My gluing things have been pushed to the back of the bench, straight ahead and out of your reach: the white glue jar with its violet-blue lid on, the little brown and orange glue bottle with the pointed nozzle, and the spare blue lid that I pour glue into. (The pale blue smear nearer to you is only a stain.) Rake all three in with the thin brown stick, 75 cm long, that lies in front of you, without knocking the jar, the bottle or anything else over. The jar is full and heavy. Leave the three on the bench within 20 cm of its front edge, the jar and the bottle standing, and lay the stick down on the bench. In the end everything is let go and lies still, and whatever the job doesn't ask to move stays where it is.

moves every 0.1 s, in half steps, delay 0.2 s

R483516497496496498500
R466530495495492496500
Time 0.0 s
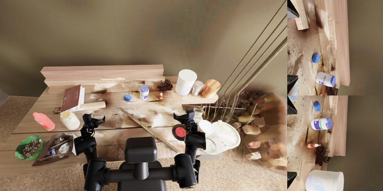C552 R574728390473527592596501528107e575756277 L407730382520529594598501479106e420757272

R451546493491488494500
R447554491490486493500
R444554491490486493500
R464538494492492496500e520494483
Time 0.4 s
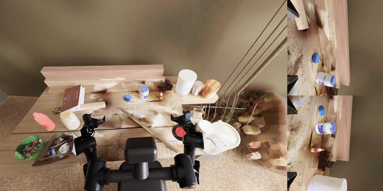C552 R567734389468531590594499534107e576756274 L407730382520529594598501479106e420757272

R461538494492490496500e522492486
R457546492491488491500
R444556491490486493500
R464538494492492496500
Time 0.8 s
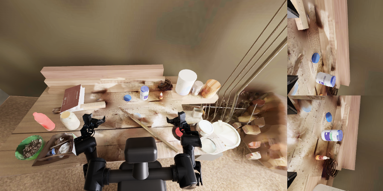C552 R559742388463537585591498541107e579755271 L407730382520529594598501479106e420757272

R464538494492492496500
R454544494491488494500
R443554489490486493500
R464534494494490495500
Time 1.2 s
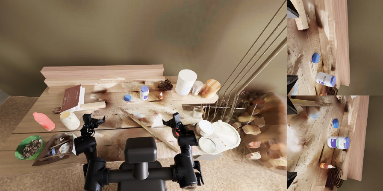C552 R550750387459543580588497547107e580754271 L407730382520529594598501479106e420757272

R461534494492490496500
R454544494491488494500
R443550492491486494500
R465532496495492496500
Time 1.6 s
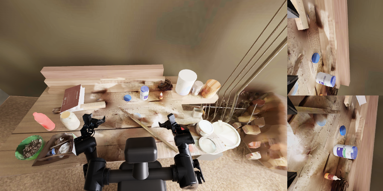C552 R540760385454551573583497555107e582754272 L407730382520529594598501479106e420757272

R463532497494490495500
R455540496493488493500e509496523
R444548494490486493500
R465532496494490495500
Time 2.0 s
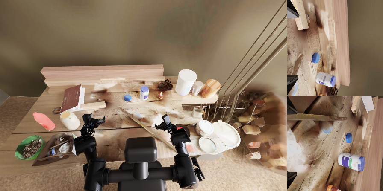C552 R533767384451555568580497560107e582754274 L407730382520529594598501479106e420757272

R463530497495492496500
R455540496494490495500
R443550492491486494500
R463530497494490495500
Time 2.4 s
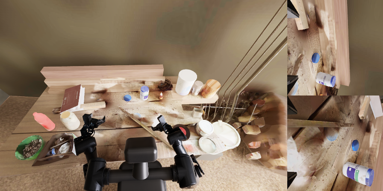C552 R524775383449561561575497566107e582753278 L407730382520529594598501479106e420757272

R464528499495490496500
R460532499494490495500
R459536495494490495500
R466524497495492496500
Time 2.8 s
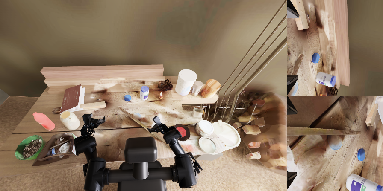C552 R515784381447566552569499572107e581753283 L407730382520529594598501479106e420757272

R473520497496494498500
R484510502
R487510499499496498500
R487510499
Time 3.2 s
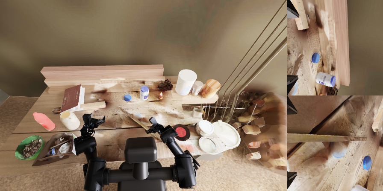C552 R510788381446568549566500575107e579753286 L407730382520529594598501479106e420757272

R486510501499496498500
R487508499
R488508501499498498500
R487508499497498500500
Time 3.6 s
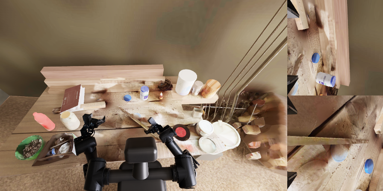C552 R508790380445569547565500576107e578753287 L407730382520529594598501479106e420757272

R488508501499496498500
R491504501
hold
hold
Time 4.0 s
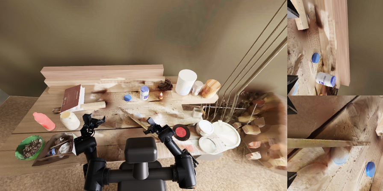C552 R506792380445570545563500578107e577753288 L407730382520529594598501479106e420757272

hold
R501508502500500500460
R500518500500500500460
R500522500499500498460
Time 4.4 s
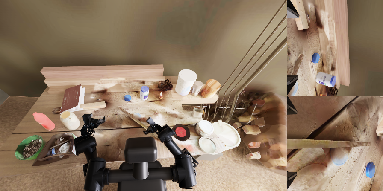C552 R506792380445570545563500578103e577753289 L407730382520529594598501479106e420757272

R500522497497500500460
R499516498498500501460
R499510498500500500460
R499506498500500500462
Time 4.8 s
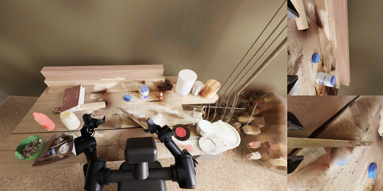C552 R506795381445571545563500578047e577754288 L407730382520529594598501479106e420757272

R499504498500500500475
R499504498500500500479
R500504497498500501479
R509494496498502501479
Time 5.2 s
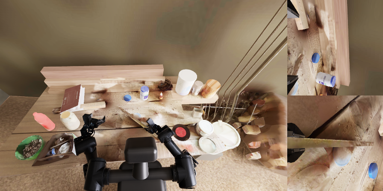C552 R506796381445570545563500578022e577754288 L407730382520529594598501479106e420757272

R518486494
R543476494499506498490
R562470497502510499490
R547478500503508500490
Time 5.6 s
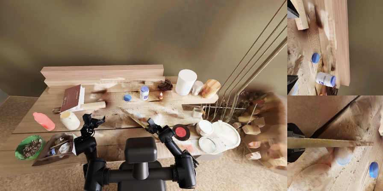C552 R508795380446571544564501577022e578753287 L407730382520529594598501479106e420757272

R551490495500508500490
R563494494498510501490
R580494499499514498490
R549496499499510498490
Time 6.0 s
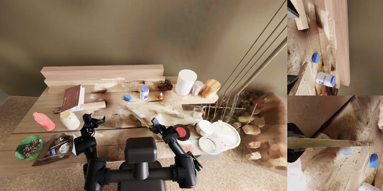C552 R521791379449571548569500572022e583752283 L407730382520529594598501479106e420757272

R546494499500508500490
R559492497501510502490
R579494497499514498490
R549498497499508498490
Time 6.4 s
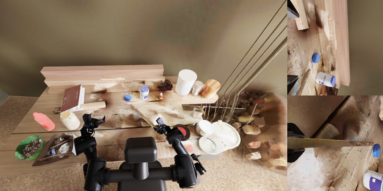C552 R530791379452572551573501568022e586751279 L407730382520529594598501479106e420757272

R548494498502508499490
R560494498500510500490
R579494497499514498490
R550496498500508500490
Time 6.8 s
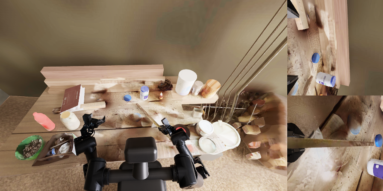C552 R544790378457573554578501562022e590750274 L407730382520529594598501479106e420757272

R549496497500508500490
R562494497500510500490
R580494499500514497490
R550496498500510500490
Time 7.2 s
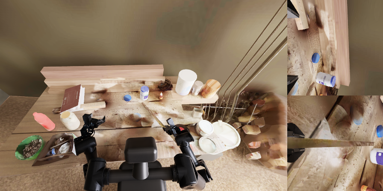C552 R553789378460573556582501557022e592749271 L407730382520529594598501479106e420757272

R549498497500508500490
R562496497500510500490
R579496497499514498490
R550496498499508498490
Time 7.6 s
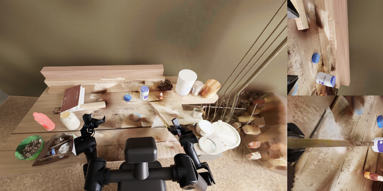C552 R565789378464573558586501552022e594747268 L407730382520529594598501479106e420757272

R550494498499508498490
R562494497500510500490
R580494499499514498490
R552496497499510498490
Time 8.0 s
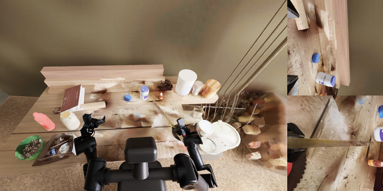C552 R576788377469574560589501546022e596746266 L407730382520529594598501479106e420757272

R549494499502508499490
R550496498500508500490
R556496496499510498490
R546494499499508498490
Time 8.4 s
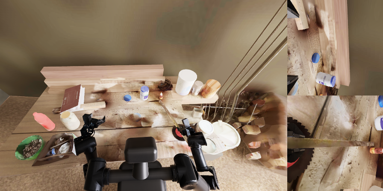C552 R587788377473574561592501540022e598745264 L407730382520529594598501479106e420757272

R536496499500506500490
R522496499
R517496500
R517496500502502499490
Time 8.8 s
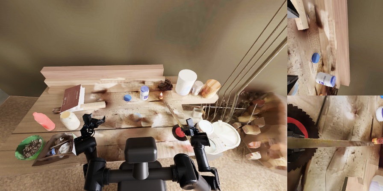C552 R595787376477575562594500535022e599744264 L407730382520529594598501479106e420757272

R522496499502504499490
R517496500
R517498500500504500490
R517496500
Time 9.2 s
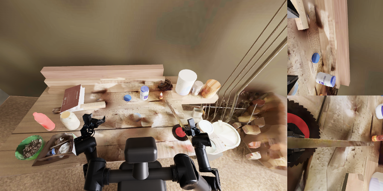C552 R598787376478575562594500534022e599743263 L407730382520529594598501479106e420757272

R518496502
R511494502
R506496501
R501496502
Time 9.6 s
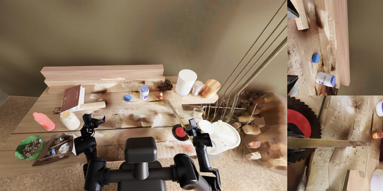C552 R601787376478575562595500532022e600743263 L407730382520529594598501479106e420757272

R501496502
R501496502
R501496502
R501496502
R501496502
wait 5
R504502522
R507504544500496500490
R504506564500492500490
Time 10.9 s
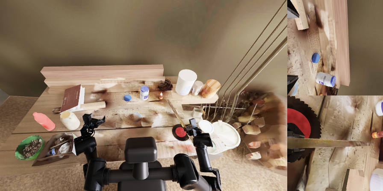C552 R602787377479575563595500532022e600743265 L407730382520529594598501479106e420757272

R502506575499490498490
R500504579500490500490
R502498550
R493498549502494499490
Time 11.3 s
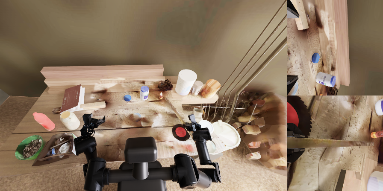C552 R602789390474575561592501538022e603741277 L407730382520529594598501479106e420757272

R482506560499490498490
R483502552500490500490
R480496544502492499490
R475500540499492498490
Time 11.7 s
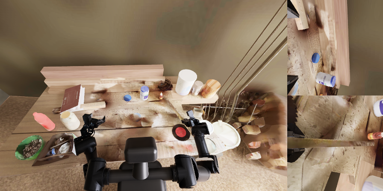C552 R600789399471575560590501543022e603739286 L407730382520529594598501479106e420757272

R460498544500488500490
R458496545501488502490
R453498544500488500490
R450500543500488500490
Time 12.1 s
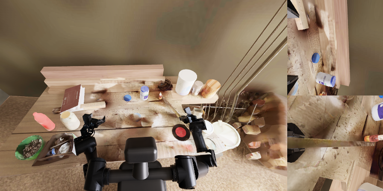C552 R595789407468575558587500549022e601737295 L407730382520529594598501479106e420757272

R443496548501486502490
R443498548500486500490
R445496547500488500490
R446496544500488500490
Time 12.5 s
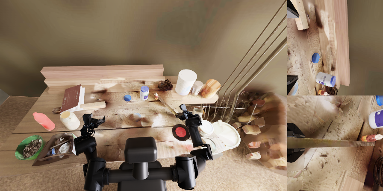C552 R586790415463575554583500556022e597736304 L407730382520529594598501479106e420757272

R450496536500486500490
R454498528500488500490
R461498518502488499490
R463500507500488500490
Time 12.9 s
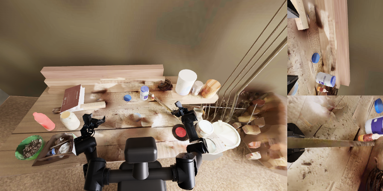C552 R576789422458575551577500564022e592734312 L407730382520529594598501479106e420757272

R463502497500488500490
R459502490497486500490
R450506489498486501490
R453508492500488500490
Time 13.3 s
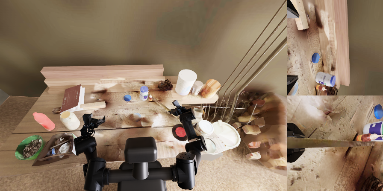C552 R571789424455575548573499569022e590733315 L407730382520529594598501479106e420757272

R463508492500492500490
R467508492498492501490
R477508492
R479508495
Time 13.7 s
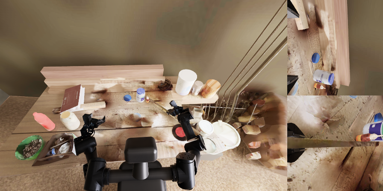C552 R564789423452575545568499573022e589733315 L407730382520529594598501479106e420757272

R480506500
R476508500498496501490
R476508500
R474506499501496502490
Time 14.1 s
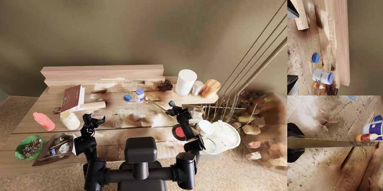C552 R561790423451575544567500574022e588734316 L407730382520529594598501479106e420757272

R480506500
R486504498
R490504497
R492504496
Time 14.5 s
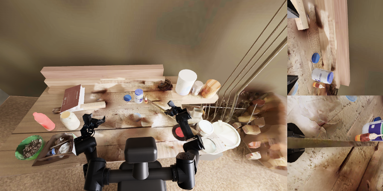C552 R559790423451575544566499575022e587734316 L407730382520529594598501479106e420757272

R492504496
R490502497
R492502496
R492504496
R493504497
R493504497
R493504497
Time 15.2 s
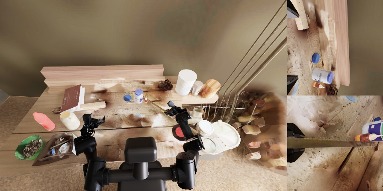C552 R559790423450575544566499575022e587734316 L407730382520529594598501479106e420757272

R493504497
R493504497
R493504497
R493502497
R493502497
R493502497
R493502497
R493502497
R496502498
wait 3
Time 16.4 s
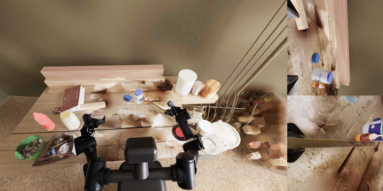C552 R558791423450575544566500575022e586734317 L407730382520529594598501479106e420757272

R487504512500498500490
R472506523501496502490
R452506537
R443506544502498503490
R452502537
R449498529
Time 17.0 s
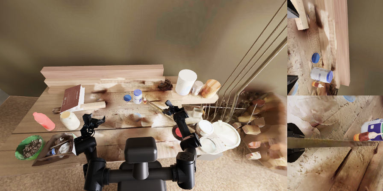C552 R552793427448574543564500577022e581733321 L407730382520529594598501479106e420757272

R441496530
R455494520
R458492510501496502490
R459496505500496500490
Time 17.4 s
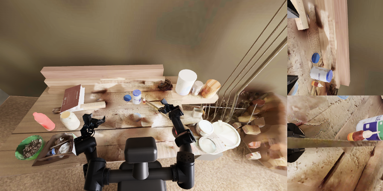C552 R540794433447573543563500577022e572730327 L407730382520529594598501479106e420757272

R451496501502494499490
R452496495502494499490
R457498492500494500490
R460502489500494500490
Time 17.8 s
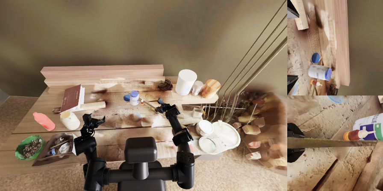C552 R533793433446574541561500579022e568730329 L407730382520529594598501479106e420757272

R457502484500492500490
R454502481500490500490
R453502480500488500490
R453502480500486500490
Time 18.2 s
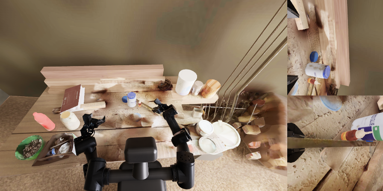C552 R525793431444574539557500582022e566731328 L407730382520529594598501479106e420757272

R457502482500484500490e497492507
R461502484500482500490e500488510
R473500487500484497490
R481498487500486497490
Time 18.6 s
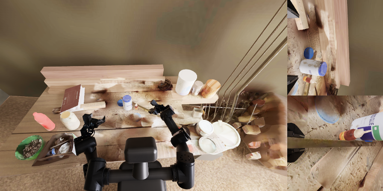C552 R515793426440573532548501588022e565731328 L407730382520529594598501479106e420757272

R486498491500490497490
R487500489500492500490
R489498488500494500490
R489498485500494500490
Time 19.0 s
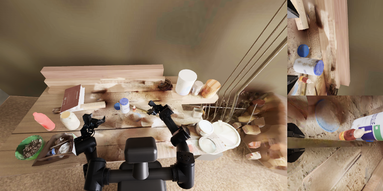C552 R511794424438574526540500592022e564730329 L407730382520529594598501479106e420757272

R491500487502494499490
R496502491
R497504490
R497504490500498500490e514498499
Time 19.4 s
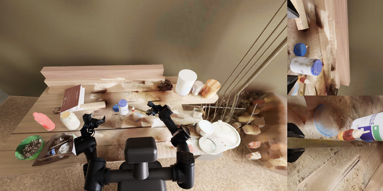C552 R508793421437574524536500593022e565731328 L407730382520529594598501479106e420757272

R496504488500496500490e514496499
R501500494
hold
R504500502
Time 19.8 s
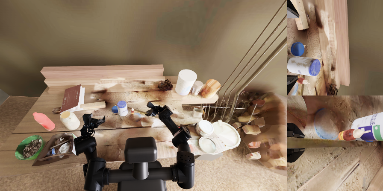C552 R507793419436574523534500594022e567731328 L407730382520529594598501479106e420757272

R504500502
R504500502
R504500502
R504500502
R504500502
hold
R501500494
R499500491499498498490
R494500477499494498490
R488502467499492498490
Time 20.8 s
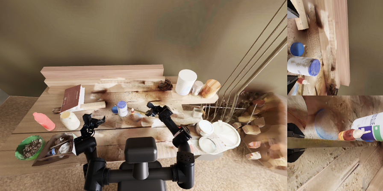C552 R507793418437574523533500594022e568732327 L407730382520529594598501479106e420757272

R482504454499492498490
R480506448497490500490
R478506442497488500490
R480506441499490498490
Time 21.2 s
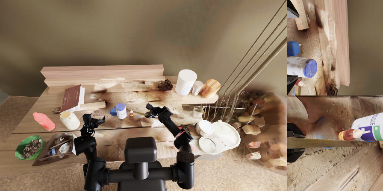C552 R504793411436575519528499596022e571734324 L407730382520529594598501479106e420757272

R477504440499490498490
R476506439499490498490
R476506439499488498490
R474506437497490500490
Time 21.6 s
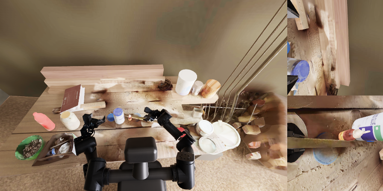C552 R501792402436575515522499597022e575736320 L407730382520529594598501479106e420757272

R474504437497490500490
R472504437500490500490
R470504435500490500490
R472506434497492500490
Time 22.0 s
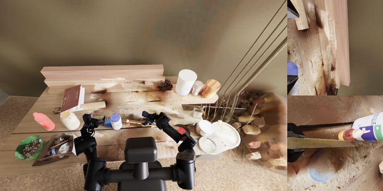C552 R496793391436576511516500599022e578739316 L407730382520529594598501479106e420757272

R472504434497492500490
R471504432499490498490
R470504428499490498490
R470504428500492500490
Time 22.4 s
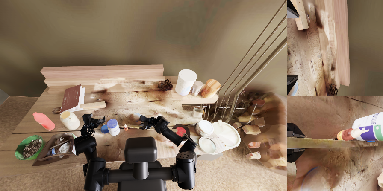C552 R491793379436576507510500599022e579741312 L407730382520529594598501479106e420757272

R470504428498492501490
R469504426497492500490
R469504426499492498490
R471504432500494500490
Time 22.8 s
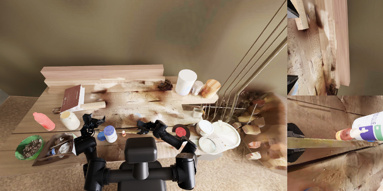C552 R485793366436577504505499600022e580743308 L407730382520529594598501479106e420757272

R477504448498494501490
R482504458
R484504464498496501490
R484506464
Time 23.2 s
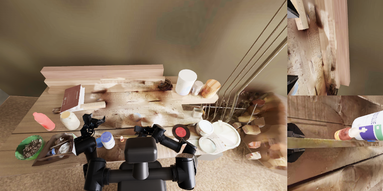C552 R481793355436577502502499600022e580745305 L407730382520529594598501479106e420757272

R487506468
R488504474
R490504480
R489506485498496501490
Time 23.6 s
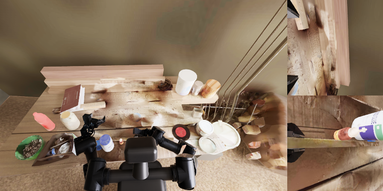C552 R478794350436577501501499600022e580747304 L407730382520529594598501479106e420757272

R489510491
R492510499497498502490
R496506508
R499502506
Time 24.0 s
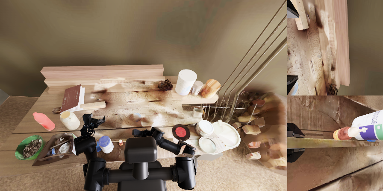C552 R477795349435576500499499600022e579747303 L407730382520529594598501479106e420757272

R501500504
hold
hold
hold
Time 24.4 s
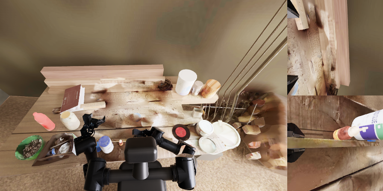C552 R476796349435576498498501600022e579747303 L407730382520529594598501479106e420757272

hold
R500500503501500502537
R500500503501500502537
R501502502500502500532
R503504500499502498512
R504504499
hold
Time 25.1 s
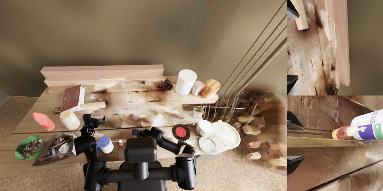C552 R476795349434575499498500600057e579747303 L407730382520529594598501479106e420757272

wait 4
R502486499
R500468500
R504436502
R511414505
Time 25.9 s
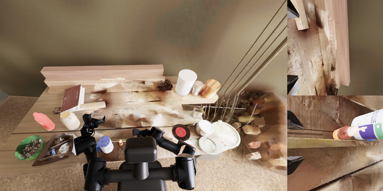C552 R477794349435576498499501600058e579747304 L407730382520529594598501479106e420757272

R523400508
R533398508
R530418511
R521440509
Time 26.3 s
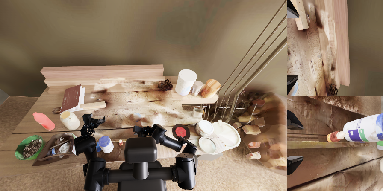C552 R480778348435576497499502600058e581744307 L407730382520529594598501479106e420757272

R511470505
R502486503
hold
hold
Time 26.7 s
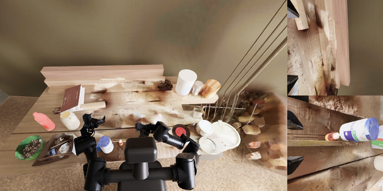C552 R484768349434575499499501600058e584741310 L407730382520529594598501479106e420757272

hold
hold
hold
hold
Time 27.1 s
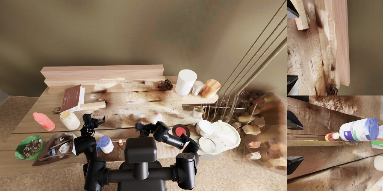C552 R484768349434575499499501600058e584741310 L407730382520529594598501479106e420757272

hold
hold
hold
hold
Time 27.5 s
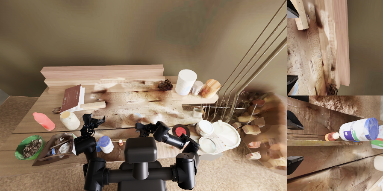C552 R484768350434575499499500600058e584741310 L407730382520529594598501479106e420757272

hold
hold
hold
hold
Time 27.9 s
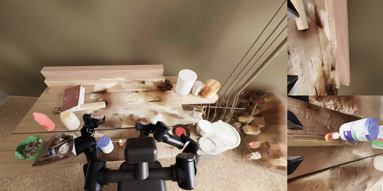C552 R484768349434575499499500600058e584741310 L407730382520529594598501479106e420757272

done
